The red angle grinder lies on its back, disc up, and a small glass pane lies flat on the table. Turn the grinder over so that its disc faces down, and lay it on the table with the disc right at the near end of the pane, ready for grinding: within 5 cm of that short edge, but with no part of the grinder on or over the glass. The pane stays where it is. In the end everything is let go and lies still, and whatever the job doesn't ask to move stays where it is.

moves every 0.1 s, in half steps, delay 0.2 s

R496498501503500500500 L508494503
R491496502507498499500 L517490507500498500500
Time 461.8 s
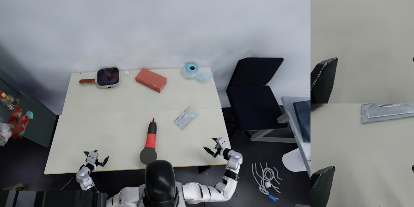C560 R577755327437550560574513566082e581732260 L415763314534554577591502458082e429736242

R481490503516496497500 L540476515499496501500
R473486506523494496500 L558462520499494499500
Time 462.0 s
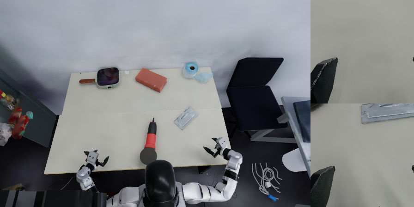C560 R577755327437549560574513566082e581732260 L415763314534555577591502458082e429736242

R467482505527492494500 L574460525499492499500
R466480507529492493500 L577464525497492497500
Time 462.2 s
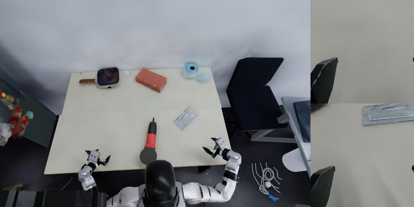C560 R575754327437547561573509568082e581733259 L418761315533555577592502460082e429736241

R470482505527494494500 L570472521496492498500
R470482505527494494500 L571480519494492500500
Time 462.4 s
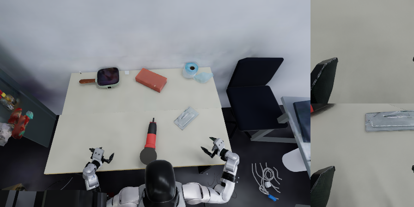C560 R572753328436543563571503570082e580735257 L425758318531556577592502462082e429736241

R470484505529494493500 L575486521494492500500
R470486505526494493500 L576494518494494500500
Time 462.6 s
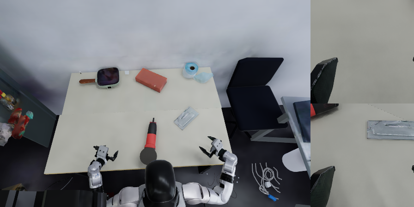C560 R569752328435539566570497571082e579737256 L431755320529556578593501464082e430737243

R470486505526494493500 L577504517492494500500
R469488504526494493500 L578510516490492501500
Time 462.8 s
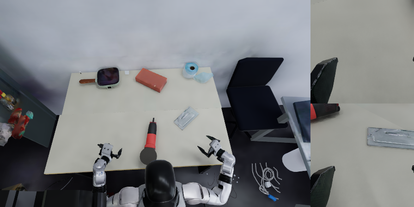C560 R567751329435534567569490572082e578739255 L437753323527556579594502467082e430739246

R469490504526492493500 L578512516490494501500
R467490502526492493500 L579518513489494502500
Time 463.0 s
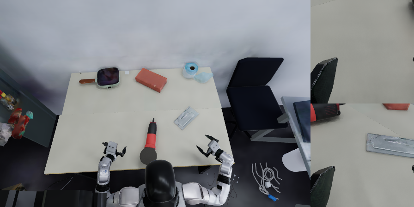C560 R564749329434531569568483572082e577741255 L443752325525556579595501469082e432742252

R466490504526492493500 L579520513487494504500
R466490504524492494500 L587518513489498499500
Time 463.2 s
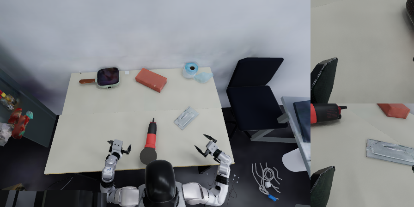C560 R562749330434527570566476571082e575743254 L450752328522557580596501473082e435746260

R464492505526492493500 L591516515490500498500
R464492505526492493500 L588514517490498498500e509490540
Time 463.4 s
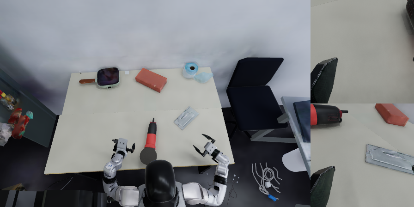C560 R559748330433522571563468570082e573745255 L457753330518559579597502477082e438747266

R464494502524492494500 L587514519492496500500e506484540
R464492502524492494500 L587514519490494498500
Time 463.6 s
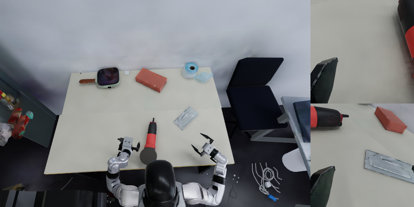C560 R556747331432518571562462569082e572746255 L464753332517560578597502478082e440746270

R464494502524492494500 L587514519493494498500
R466494504524494494500 L580512517493496498500
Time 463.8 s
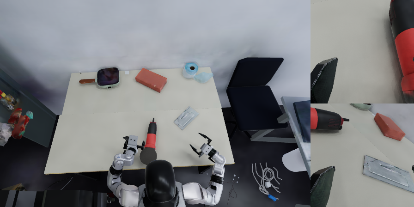C560 R554747331431515571560457568082e571747255 L469754333515561578598502480082e441745273

R476498503516496497500 L552510513496496501500e522492531
R479498500513496496500 L539506513497496503500e514486528
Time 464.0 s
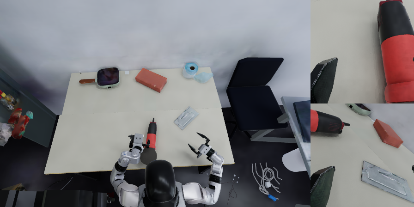C560 R552746332430511570558451565082e569749256 L477755335515562577598500481082e444746278

R480498502511494498500 L536504513498496504500
R479498500513494499500 L540502512
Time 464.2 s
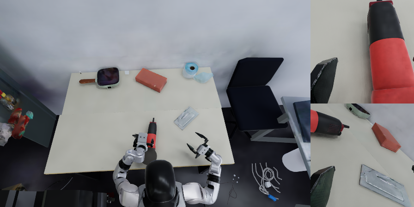C560 R550746332429508570556447563082e568750256 L481755336513564576599500483082e447745281

R482500500510496499500 L532500509499498501500
R483502499507496499500 L526498508
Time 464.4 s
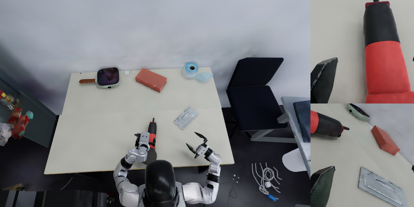C560 R549745333428506570555444562082e567750257 L485756337512565575599500484082e449745283

R486500499507496499500 L524498508501498501500
R487500501506498500500 L521496508
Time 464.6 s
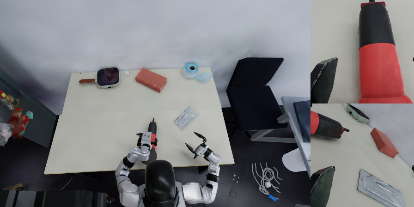C560 R548746332428505569554442561082e567751257 L487756338512565575599499485082e451745284

R487500501506498500500 L521496508e506488516
R487498501506496500500 L521494508501500501500e505486517
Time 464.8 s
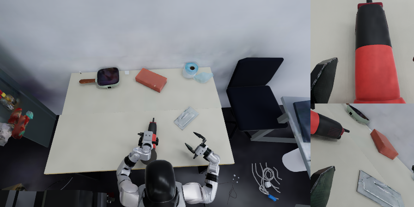C560 R547746333428505569554441560082e567751257 L488757338511565575599499486082e452745285

R486498499506496500500 L521496505
R489500499 L518496502
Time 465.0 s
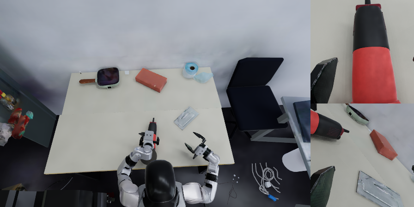C560 R547746333428504569553440559082e566751258 L489756339510565575599500486082e453744285

R489500499 L513496502
R492500500 L510494502
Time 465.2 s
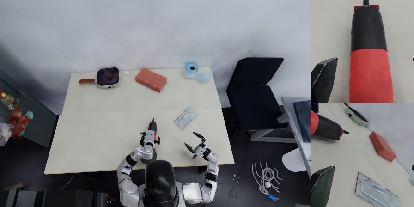C560 R547745333428503569553439559082e566751258 L490757339510566575599500487082e453743286

R492500500 L510492502
R492500500 L510492502
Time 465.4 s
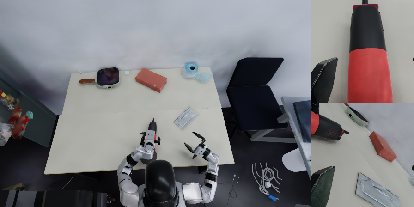C560 R546745333427503569553438559082e566751258 L490757339510566574599500487082e453743286

R492500500 L508492503
R494498500 L504494502
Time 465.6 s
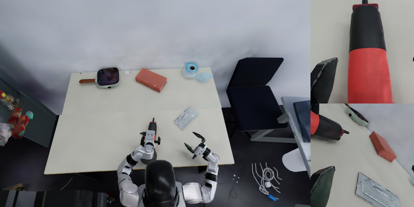C560 R546745333427503569553438559082e566751258 L491757339510566575599500487082e453743287

L503496500
hold
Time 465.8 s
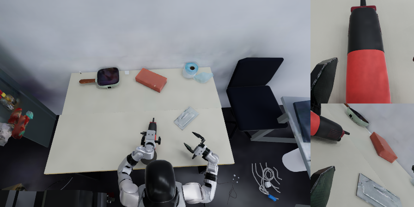C560 R546746333427503568553439559082e566752258 L491756339510565575599500486082e454743287

hold
hold
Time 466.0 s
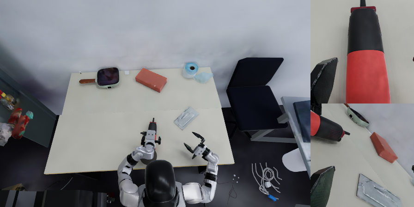C560 R545745333427503568553438559082e566752258 L491756339510565575599500486082e454743287

hold
L495496507496496501500
L492494512490496501500
L489514515484494501500
L486532515482494500500
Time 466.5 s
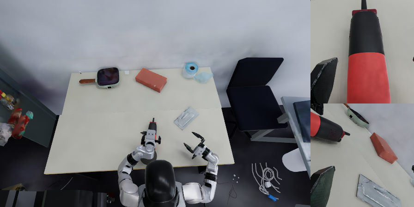C560 R545745333427503568552438559082e566752258 L491755341509566575599501487082e454742288

L488544514482496500500
L495544512484498501500
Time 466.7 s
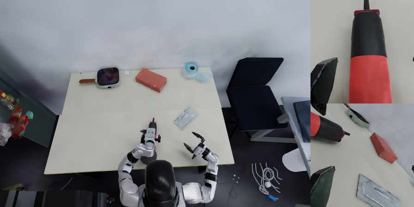C560 R545745333427503568552438559082e566752258 L490756342507569572599501489082e454741289

L498540510487500501500
L500526506491500502500
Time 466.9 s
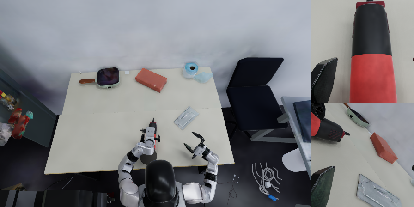C560 R545745333427503568552438559082e566752258 L489760343507572569599500490082e455741289

L498522504
L500520503
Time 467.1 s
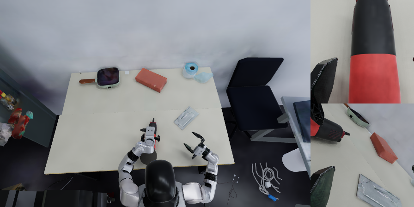C560 R545745333427503568552438559082e566752258 L489763343506575566599500490082e455741289

L499522501497500500500
L499522501
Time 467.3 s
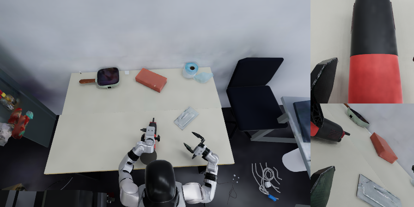C560 R545745333427503568552438559082e566752258 L489764344506575565599501490082e455741289

L499518501
L499518501
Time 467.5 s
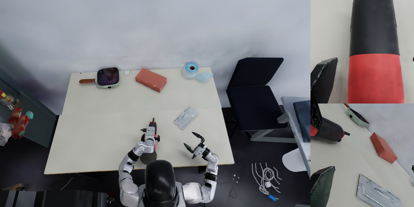C560 R545745333427503568552438559082e566752258 L489766344506576565599501489082e455741289

L499520499
L499514499
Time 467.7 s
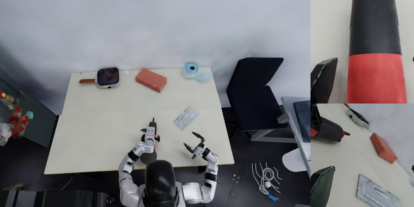C560 R545745333427503568553438559082e566752258 L489767344506576565599501489082e455742289

L499508499
L500504500497500500460
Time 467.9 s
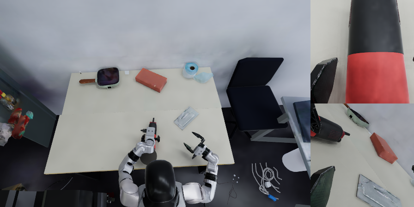C560 R545745333427503568553439559082e566752258 L489769344506576565599501490082e455742288

L500504500497500500460
L499504499497500500460
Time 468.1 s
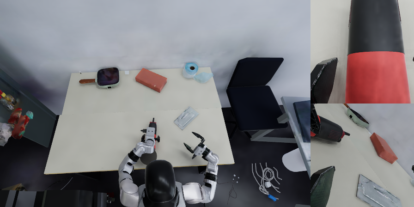C560 R545745333427503568553439559082e566752258 L489769344506576565599501490075e455742288

L499504499499500499460
L500502500499500499460
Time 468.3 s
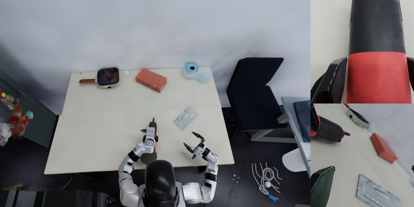C560 R545745333427503568553439559082e566752258 L489769344506576565599501490061e455742288

L500502500499500499460
hold
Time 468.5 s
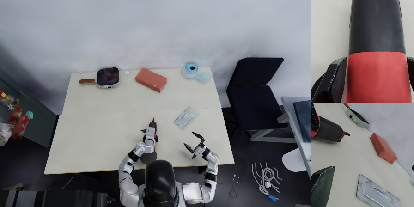C560 R545745333427503568553439559082e566752258 L489769344506576565599501490061e455742288

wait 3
R496500501503500500500 L500494500499500496490
R493498501506498500500 L503486500498502491490
R484492501513496496500 L507470502497504481490
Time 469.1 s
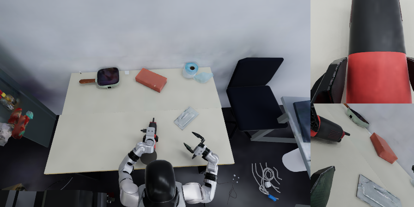C560 R545745333427502568553439559082e566752258 L489769344506576564599501490061e455742288

R480492502516496494500 L510456505497506473490
R471492504522496491500 L515444511499506463490
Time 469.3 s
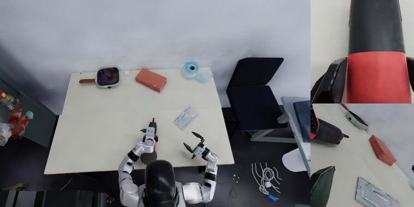C560 R544744333426500568553437557082e565752259 L489769343508577563599499489060e455742288

R466494504526494490500 L522436515501508456490
R463496504529492490500 L524436521501508453490e504494507
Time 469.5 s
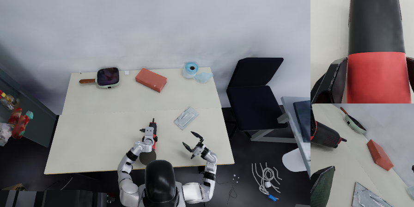C560 R542743333425496567552434554082e564753260 L489768343514579560599492487060e453741288

R463498504529492490500 L526442523501508453490e510498508
R463500504526492490500 L524446524500506452490
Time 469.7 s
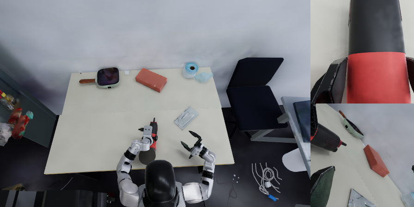C560 R539741334424492565549428549082e563753262 L491766343524578557597481486060e453741288

R462504502526492490500 L522448521501508453490
R462508502528492489500 L522446521500506452490
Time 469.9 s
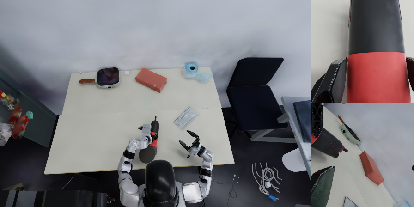C560 R536740334423488562547423543082e561754264 L493763344535576555594468484060e453741289

R460510501528492489500 L527440521501508450490e511492512
R460514501528492489500 L530438521500508449490e516490515
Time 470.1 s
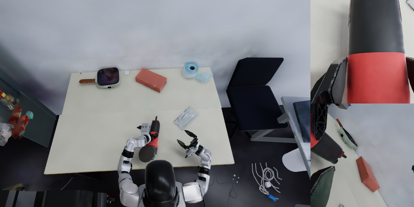C560 R533739335421484559544419537082e559755267 L494763344544574552589458484060e453741289

R460516501528492489500 L527436521500508449490
R462518502529492490500 L526436520500508449490
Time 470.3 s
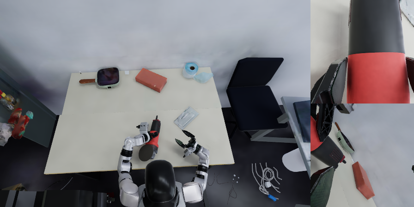C560 R530739335419481556542414531082e557755270 L495761345553569549584447484060e453741289

R460522501526492490500 L529436520500508449490
R459526499526492490500 L530434519499510448490
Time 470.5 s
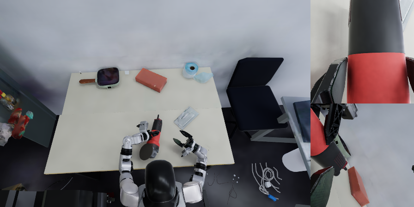C560 R527740336418477552539411523082e555755273 L497759346562564546577437485060e455740290

R459530499526490490500 L529430520499510448490
R460532498526490490500 L526430520498508450490
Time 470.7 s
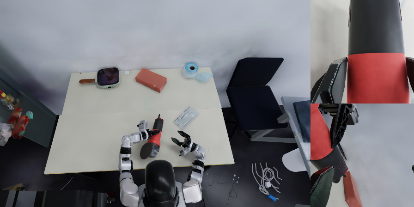C560 R524740336417474549538409516082e552754277 L499758347569559542569428486060e454739291

R459548494517488482500 L525432518500506455490
R461540495515488487500 L522434515504506459490
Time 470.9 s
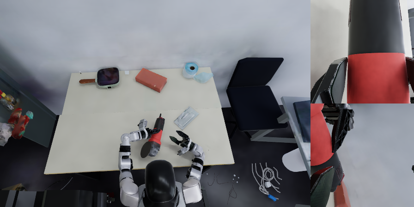C560 R522741337417469545537407504082e553752281 L501756348578550538558419489060e454736293

R476524497508494490500 L518440514507504469490
R482522500508496490500 L516442512508504474490
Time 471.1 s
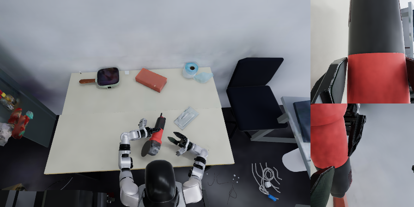C560 R519743337414469541535406502082e554751282 L502755348581546536552415491060e455735293

R483512499510496496500e518488505 L516438512508506474490
R482518500510494493500e522484507 L519434512507506469490
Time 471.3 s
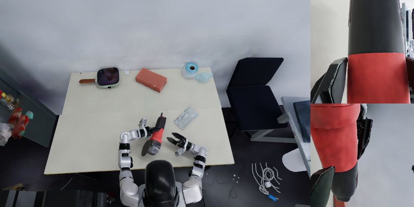C560 R517745336413469539533406499082e555750282 L502755348583543535548413493060e455734294

R479514500509494498500 L518434514507504469490
R479514500507494499500 L516438512509504471490
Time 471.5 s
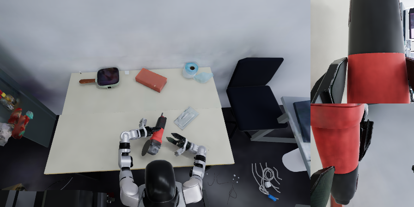C560 R516746337412470538530405496082e556749283 L503754349585541534545411494060e455733295

R484516501506496495500 L516436512510504472490
R490512501503498495500 L514436512511504477490
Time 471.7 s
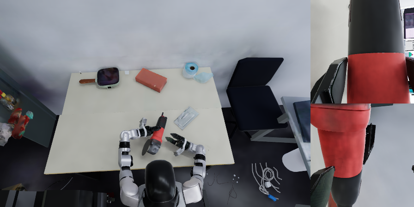C560 R514747337412468535531405493082e557748284 L503754349587537532541409496060e455732296

R494508500 L512438511512502481490
R497504500 L509440510514502482490
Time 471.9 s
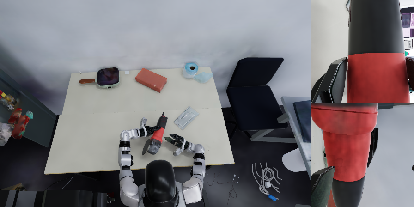C560 R514748337411469534530405492082e557748284 L504754349588536531539408496060e455731296

R497502500 L511440509515502484490
R497504500 L512438511515502481490
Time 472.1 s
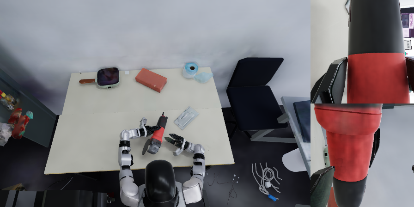C560 R514748337411469534530405492082e557748284 L504754349588536531539408497060e455730296

R497504500 L512438511515502481490
L511446509512502484490
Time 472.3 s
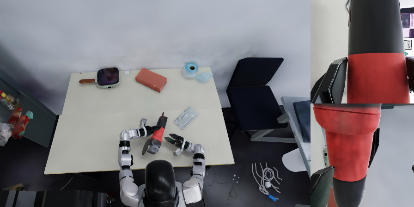C560 R514748337411469534530405492082e557748284 L504753349588535531538408496060e455730296

L508462506509500489490
L503482503504500496490
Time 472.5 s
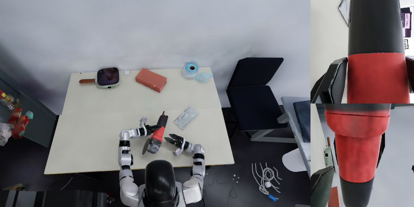C560 R513748337411470534530405492082e557748284 L505750350590531532535406493060e455730297

L499494501
hold
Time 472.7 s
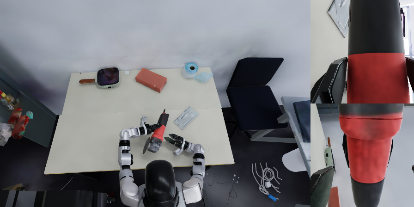C560 R513748337411470534529405492082e557748284 L505746350591527532531406490060e455729297

hold
hold
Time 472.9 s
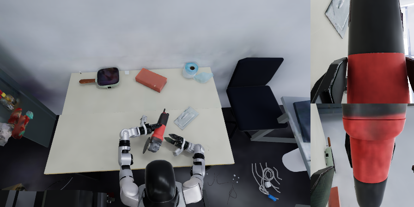C560 R513748337411470534529405492082e557747284 L505746350591527533531405490060e455729297

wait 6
R491496502
R483494505501498499500
R468486510503496500500
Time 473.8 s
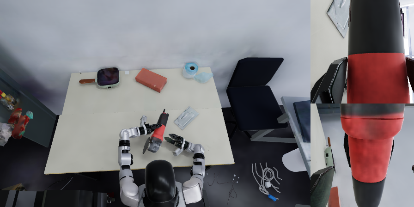C560 R513748337411470534529405492082e557747285 L505746350591527533532406491060e455729297

R458480513504494502500
R468488510e496488517
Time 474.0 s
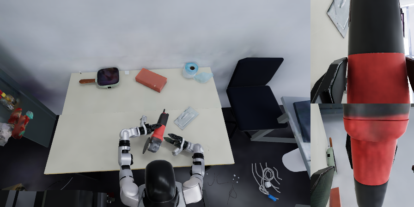C560 R511748337410471533528404492082e556747285 L505746350591527533532406491060e455729297

R473492508e499490511
R471490507497498503500
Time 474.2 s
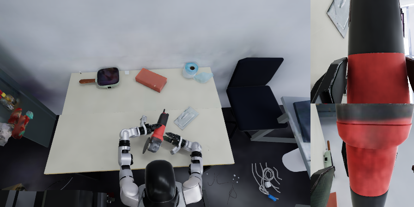C560 R507746339409471530528404491082e554746287 L505746350591527533532406490060e455729297

R468486507
R477488507
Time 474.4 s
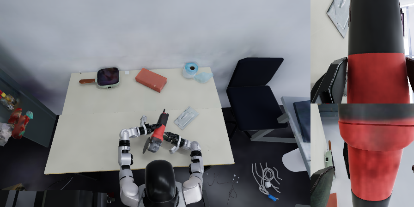C560 R505746339409472530527404492082e554746288 L505746350591527533532406490060e455729297

R481490506
R484490506
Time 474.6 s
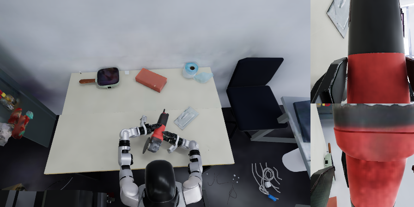C560 R503746340409472530527404492082e553746289 L505746350591527533532406490060e455729297

R485488508
R490488507
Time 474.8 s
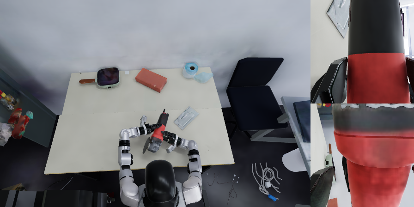C560 R501745340409472529527404493082e552746289 L505746350591527533532406490060e455729297

R488488505
R486488505
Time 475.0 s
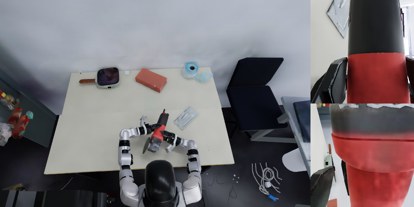C560 R500745340409472529527404492082e551746290 L505746350591527533532406490060e455729297

R488488505
R494488503
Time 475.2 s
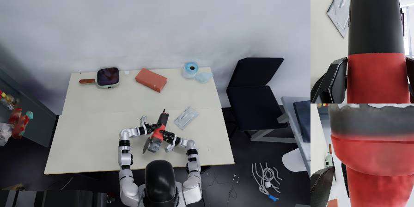C560 R499745341409472530527404493082e551746290 L505746350591527533532406490060e455729297

R499490501
R499492501501500504460
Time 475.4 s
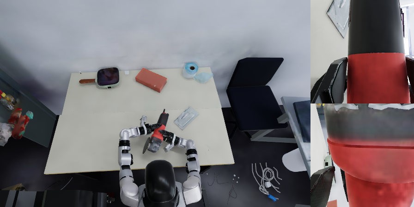C560 R498744341409472530527404492082e550746290 L505746350591527533532406490060e455729297

R500492500501500504460
R500494500500500503460
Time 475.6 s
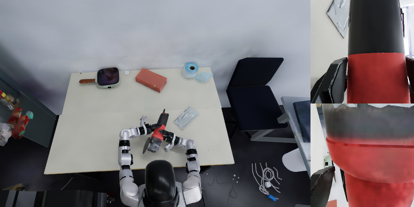C560 R498744341409472530527404492068e550746290 L505746350591527533532406490060e455729297

R497498500500500500460
R497498500500500500460
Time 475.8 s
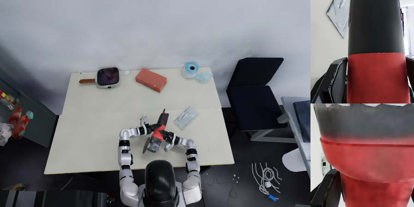C560 R498743341409470530529405492061e550746290 L505746350591527533531406490060e455729297

R500500500500500500460
hold
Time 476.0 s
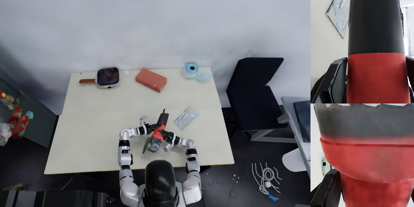C560 R498743341409471530528404492061e550746290 L505746350591526533531405490060e455729297

hold
hold
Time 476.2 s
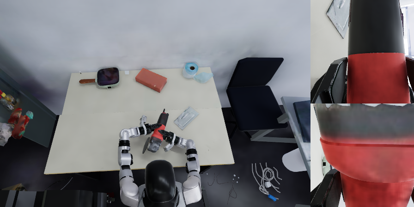C560 R498743341409471530528404492061e550746290 L505746350591526533531405490060e455729297

hold
R500498500 L500504500500500500523
R500496500 L500506500500500500523
R500492500 L499510501500500500518
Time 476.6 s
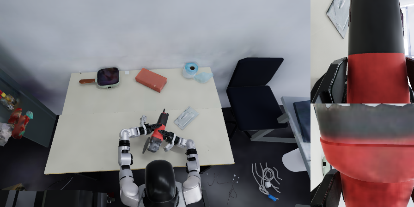C560 R498743341409471530528404492061e550746290 L505746350591526533531405490062e455729297

R501482499503500506490 L494518503
R506482497504498507490 L489516502
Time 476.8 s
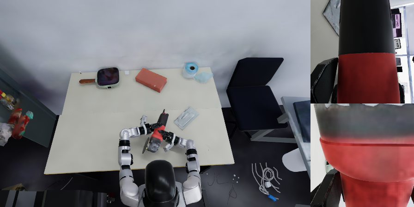C560 R498745342409474531525404493061e550746290 L506745350591525532529405489082e455729297

R509482495502498509490 L480514502497498505500
R519488494503500506490 L463510501497498505500
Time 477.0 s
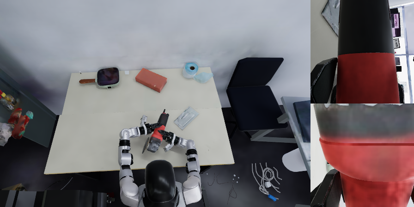C560 R498745342409474531525403493061e550746290 L506745350592523532528405489082e455729297

R526492493 L446508503495496507500
R536496495496506498490 L432508499498494507500
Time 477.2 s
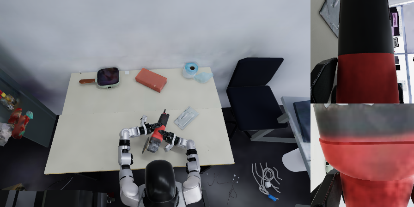C560 R498745341408473530526404493060e551746289 L506744350592523531528405488082e455728297

R541494498490510492490 L428510492497496505500
R543482499486516491490 L426524483494496511500
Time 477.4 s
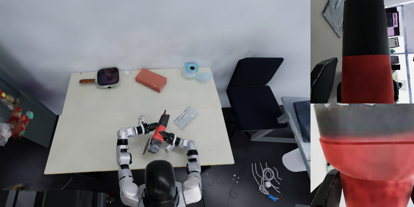C560 R500746340408476530524403495060e552747288 L501742350592522532527404488082e453726297

R537430502494516503490 L428554473485498516500
R535410509498518504490 L426560472486498515500
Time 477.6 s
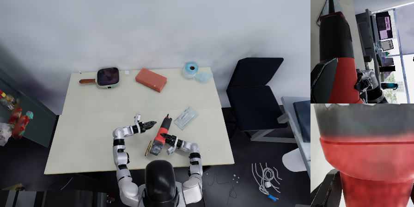C560 R504756339407494536509401505060e554749284 L496737351593517533524404484082e450724297

R535424509493520498490 L428560471486498515500
R532436506488520495490 L436562474485498516500
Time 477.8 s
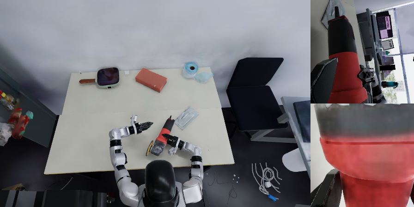C560 R506755338409501541504401511060e555751280 L491737349593517533523404484082e447723295

R529436506488520495490 L445560477484498515500
R525434504488520495490 L458560484484496515500
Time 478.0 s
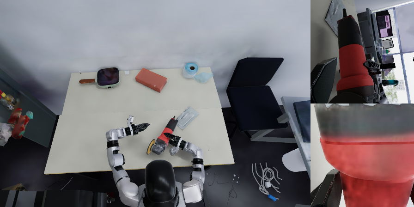C560 R510755339412512547497402519060e557752277 L486737347593517533523404483082e445722294

R522438504488520495490 L467558490485494516500
R521446503486520494490 L475554493486494515500
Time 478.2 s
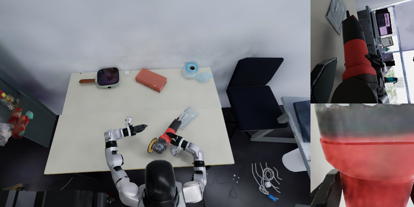C560 R514754339417522551491404528060e559753274 L483738346593517532523404483082e443722294

R522450504485520492490e520488501 L478552493485494516500
R525454504485520492490e519486507 L478554493485494516500
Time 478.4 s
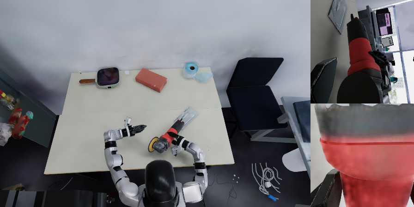C560 R516753339422532554487408537060e560752272 L483738345593517532523404483082e443721293

R524458506484522491490 L478552493485494513500
R521464505482522492490 L483538496488494511500
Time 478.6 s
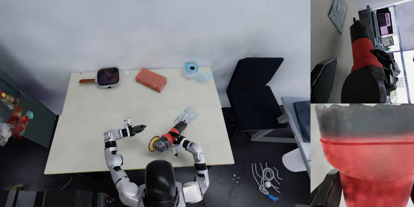C560 R519753338428542555484413546060e562752272 L482739345593518532524404484082e443722293

R522464507484524491490 L489524497493496507500
R525466510484526491490 L493512498e492492497
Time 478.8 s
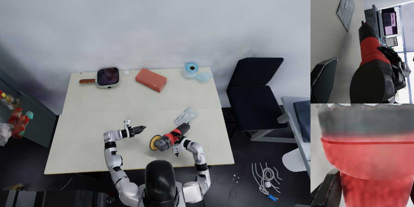C560 R522753337435554554482421558060e563750273 L480743345592523532529405488082e443722293

R526472511485526489490 Le493490498
R529478514484530488490
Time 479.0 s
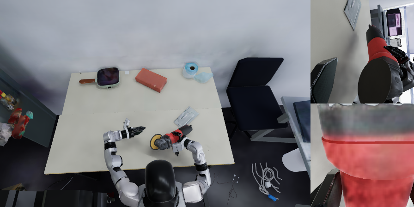C560 R524753336439560552483426565060e563750274 L480745344591526533530405490082e442722293

R530480516484530488490e525460531
R530482516482532489490e531454531
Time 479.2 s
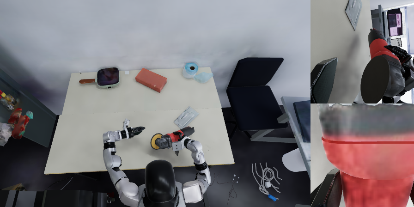C560 R526753336445567550484433573060e564748276 L479745344591526533531405490082e442721292

R532486514481534490490
R521488511480532496490
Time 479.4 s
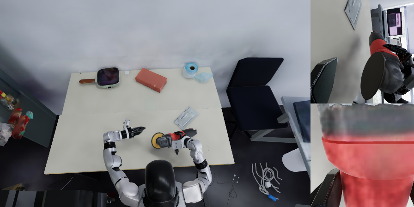C560 R529753336454575547486441580060e565746279 L480745344591526532530405490082e442721292

R529490514482534492490
R536490522485540489490e512452532
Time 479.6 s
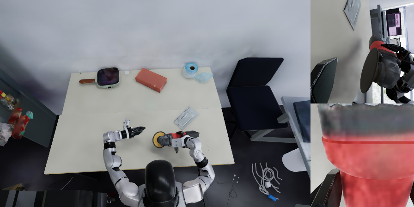C560 R530754334459581542491451587060e567742281 L480745344591525532530405490082e442721292

R537492523485542489490e517442531
R533496516481540493490
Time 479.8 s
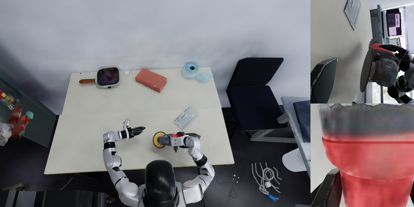C560 R532755334464586537497459591060e567739284 L480745344591525533530405490082e442721292

R525500513480538496490
R527500516483540496490
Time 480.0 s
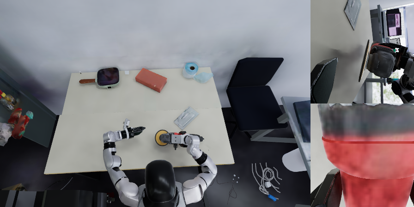C560 R535756334472590533506467594060e569735287 L480745344591525533530405490082e442721292

R530498516483542496490
R526500514482542498490
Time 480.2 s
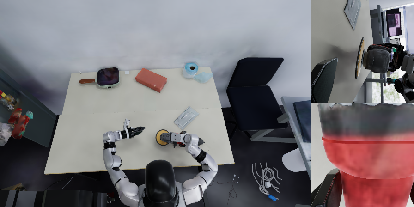C560 R536758333477593527515476596060e569731289 L480745344591525533530405490082e442721292

R527500516483542496490
R526500517485542498490
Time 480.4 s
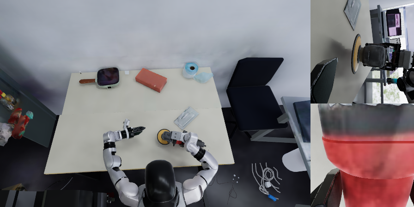C560 R538760333482596520527486595060e568728292 L480745344591525533530405490082e442721292

R526500517485544498490
R522500518487540498490
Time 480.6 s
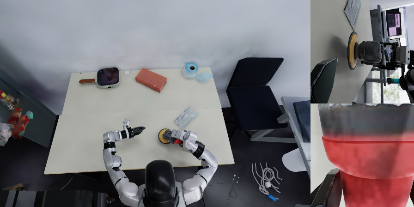C560 R539762332484598515535492593060e567726293 L480745344591525533530405490082e442721292

R519502518492536500490
R517504519497526500490
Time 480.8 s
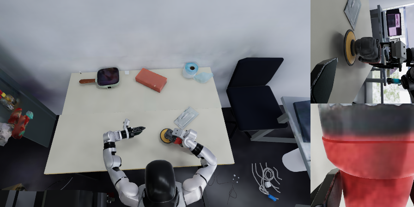C560 R540764332487599507548500588060e566724295 L480745344591525533530405490082e442721292

R513500523504518499490
R510494523508512500490e498486504
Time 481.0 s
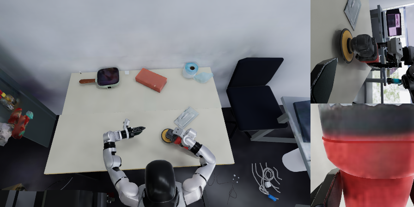C560 R541766331488599503553504585060e565724296 L480745344591525533530405490082e442721292

R510494523510508499490e503484503
R506496519508506500490
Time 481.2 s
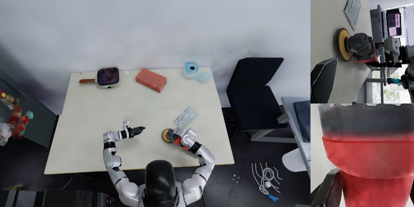C560 R542768331488599502557505582060e564724296 L480745344591525533530405490082e442721292

R507500520510504499490
R509500519509504498490
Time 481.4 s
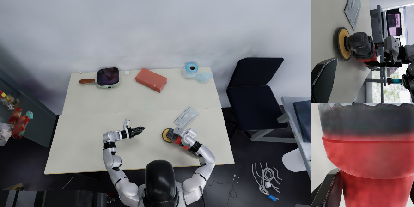C560 R541768332487599502557505582060e564724296 L480745344591525533530405490082e442721292

R509500516509504498490
R509504513506504497490
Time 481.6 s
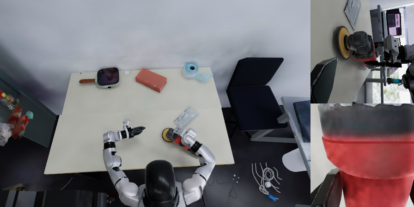C560 R541768332487599503557505582060e564724296 L480745344591525533530405490082e442721292

R511502512506504497490
R511502512506504497490e503492500
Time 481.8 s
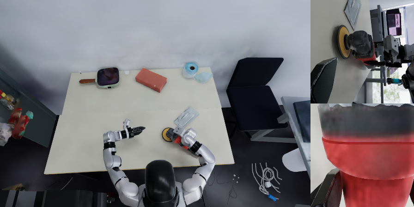C560 R541769332487599504558504582060e564724296 L480745344591525533530405490082e442721292

R509500510506502497490e503492500
R509500510504502496490
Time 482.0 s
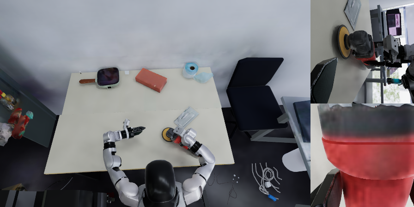C560 R541769333487599504558504582060e564724296 L480745344591525533530405490082e442721292

R509502510504502496490
R511500512504504496490
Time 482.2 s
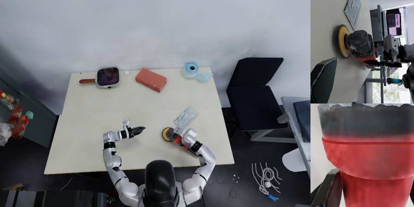C560 R541769333486599504558504581060e564723296 L480745344591525533530405490082e442721292

R509500510506504497490
R509500510506504497490
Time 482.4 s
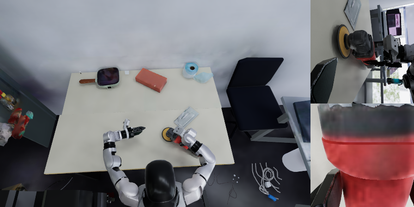C560 R541769333487599505557504582060e564723297 L480745344591525533530405490082e442721292

R509494510506504497490
R512488511504504496490
R516480515504504496490
R519472518506504497490
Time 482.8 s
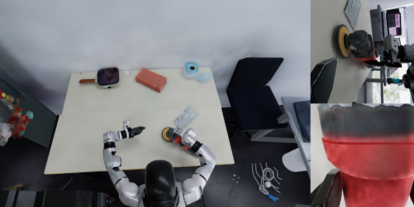C560 R541769333487599505557504582060e564723297 L480745344591525533530405490082e442721292

R524474524506506500490
R524476530508506500490
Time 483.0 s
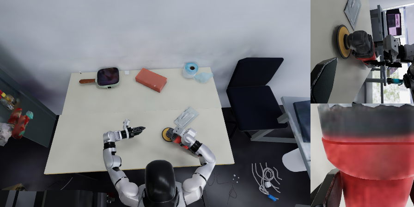C560 R542768333488599504557504582060e564722297 L480745344591525533530405490082e442721292

R519478534511504498490
R520484531513504496490e503482503
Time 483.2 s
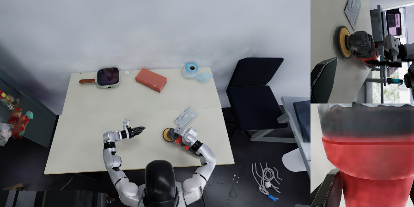C560 R543768332487599501557506582060e565722297 L480745344591525533530405490082e442721292

R517490528513504496490e503486500
R514492525510504499490
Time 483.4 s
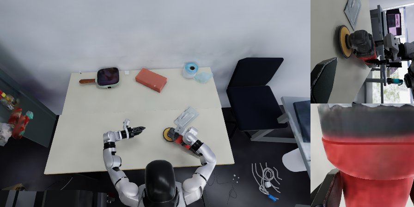C560 R543768333487599501557507582060e565721297 L480745344591525533530405490082e442721292

R513496523510506499490
R510498520510504499490
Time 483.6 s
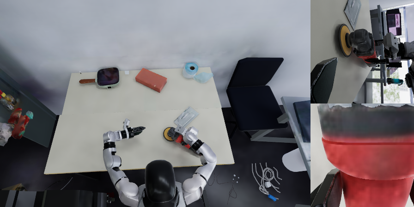C560 R544768334487599502557506582060e565720297 L480745344591525533530405490082e442721292

R509498519509504498490
R510496518509504498490
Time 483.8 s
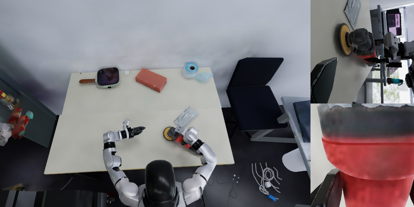C560 R544768334487599503557505582060e565720297 L480745344591525533530405490082e442721292

R509496516509504498490
R509496516509502498490
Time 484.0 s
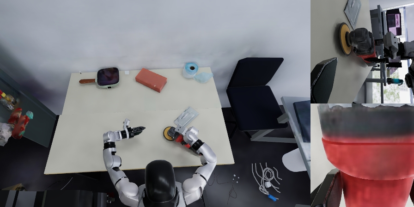C560 R544768335487599503557505582060e565720297 L480745344591525533530405490082e442721292

R511496515507504496490
R511496515507504496490
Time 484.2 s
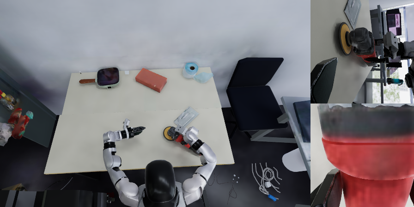C560 R544768335487599503557505582060e565720297 L480745344591525533530405490082e442721292

R509496513507502496490
R509496513507502496490
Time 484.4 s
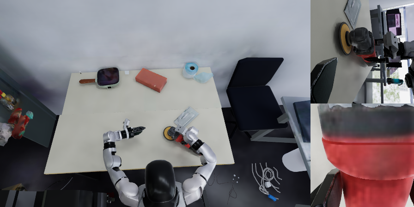C560 R544768335486599503558505582060e565720297 L480745344591525533530405490082e442721292

R509496513506502497490
R509496513506502497490
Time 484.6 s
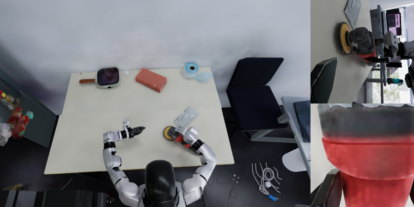C560 R544769335487599504558505582060e565720297 L480745344591525533530405490082e442721292

R509496513507502496523
R509496513507502496523
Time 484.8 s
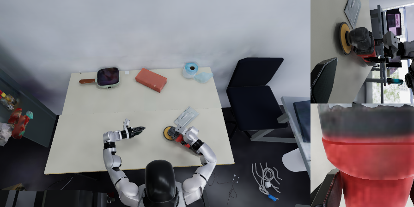C560 R544768335486599504558505582060e565720297 L480745344591525533530405490082e442721292

R509496510506502497519
R508494509
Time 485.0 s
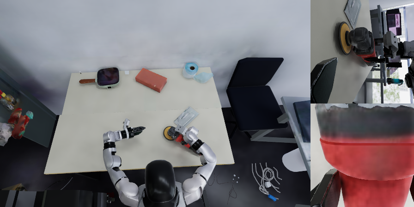C560 R544769335487599504558504582071e565721297 L480745344591525533530405490082e442721292

R507496507
R507496505
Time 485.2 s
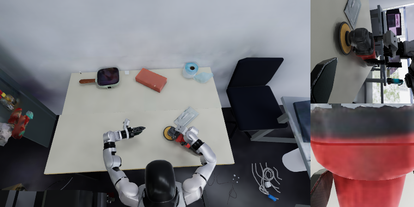C560 R545769336488599506558503581081e565721297 L480745344591525533530405490082e442721292

R503496503
R501486501
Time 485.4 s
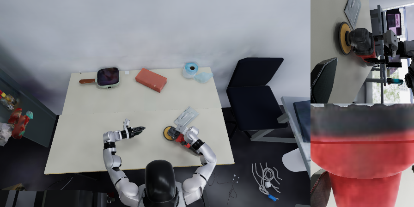C560 R545769336488599506559502581081e565721297 L480745344591525533530405490082e442721292

R501476501
R501452499
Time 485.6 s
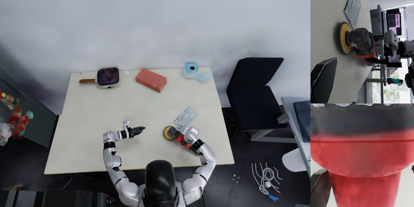C560 R545768336488599506559502581081e565720297 L480745344591525533530405490082e442721292

R503436495
R511430488
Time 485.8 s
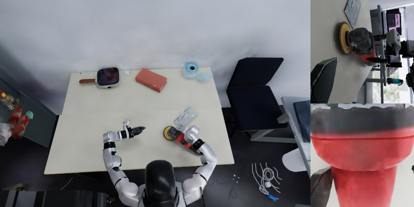C560 R545764337487599507559502581082e565717297 L480745344591525533530405490082e442721292

R517434480
R514452479
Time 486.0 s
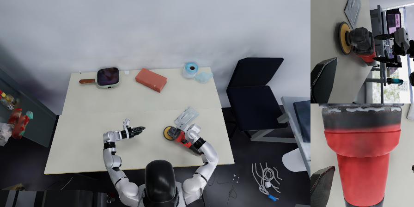C560 R546757337488599508559501581082e566713297 L480745344591525533530405490082e442721292

R507470481e509460489
R501490486e505474493
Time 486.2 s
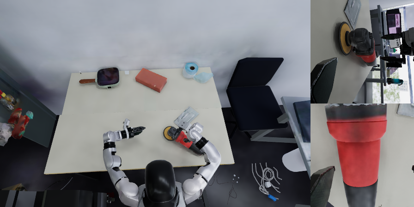C560 R548752336489599510559499580082e567710296 L480745344591525533530405490082e442721292

R496502487494498503500
R495510488493498501500
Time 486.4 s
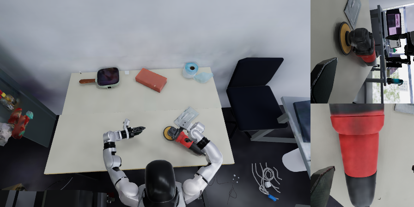C560 R549748336489599510559498580082e568707295 L480745344591525533530405490082e442721292

R496506493
R497506494
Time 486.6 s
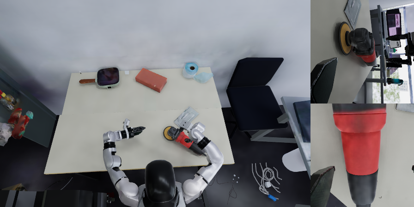C560 R549749335489599509559499581082e568705295 L480745344591525533530405490082e442721292

R496502496
R497502497
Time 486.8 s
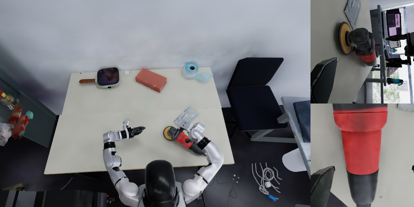C560 R549749335489599508559500581082e568705295 L480745344591525533530405490082e442721292

hold
hold
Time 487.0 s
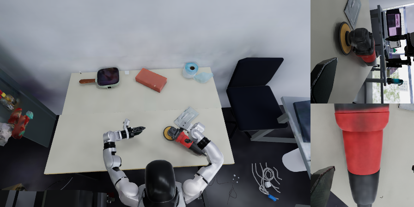C560 R549749334489599508559500581082e568705295 L480745344591525533530405490082e442721292

hold
hold
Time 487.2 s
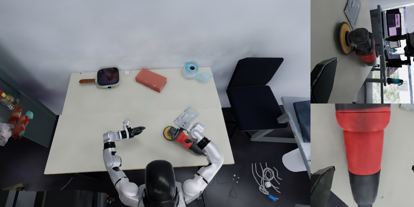C560 R549749334489599507559501581082e568705295 L480745344591525533530405490082e442721292

hold
hold
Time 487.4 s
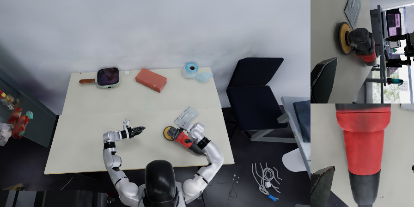C560 R549749334489599507558501581082e568705295 L480745344591525533530405490082e442721292

hold
hold
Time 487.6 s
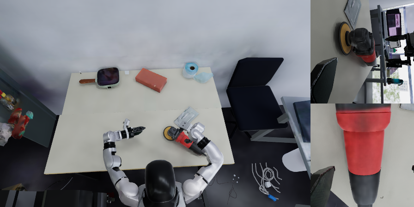C560 R549749334489599507558501581082e568705295 L480745344591525533530405490082e442721292

hold
hold
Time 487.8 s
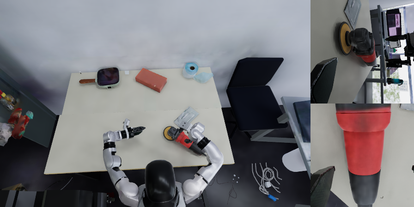C560 R549749334489599507558501581082e568705295 L480745344591525533530405490082e442721292

hold
hold
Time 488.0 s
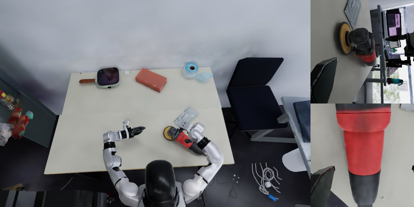C560 R549749334489599507558501581082e568705295 L480745344591525533530405490082e442721292

hold
hold
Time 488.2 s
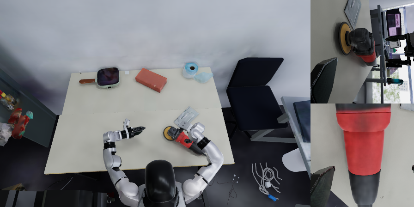C560 R549749334489599507558501581082e568705295 L480745344591525533530405490082e442721292

done
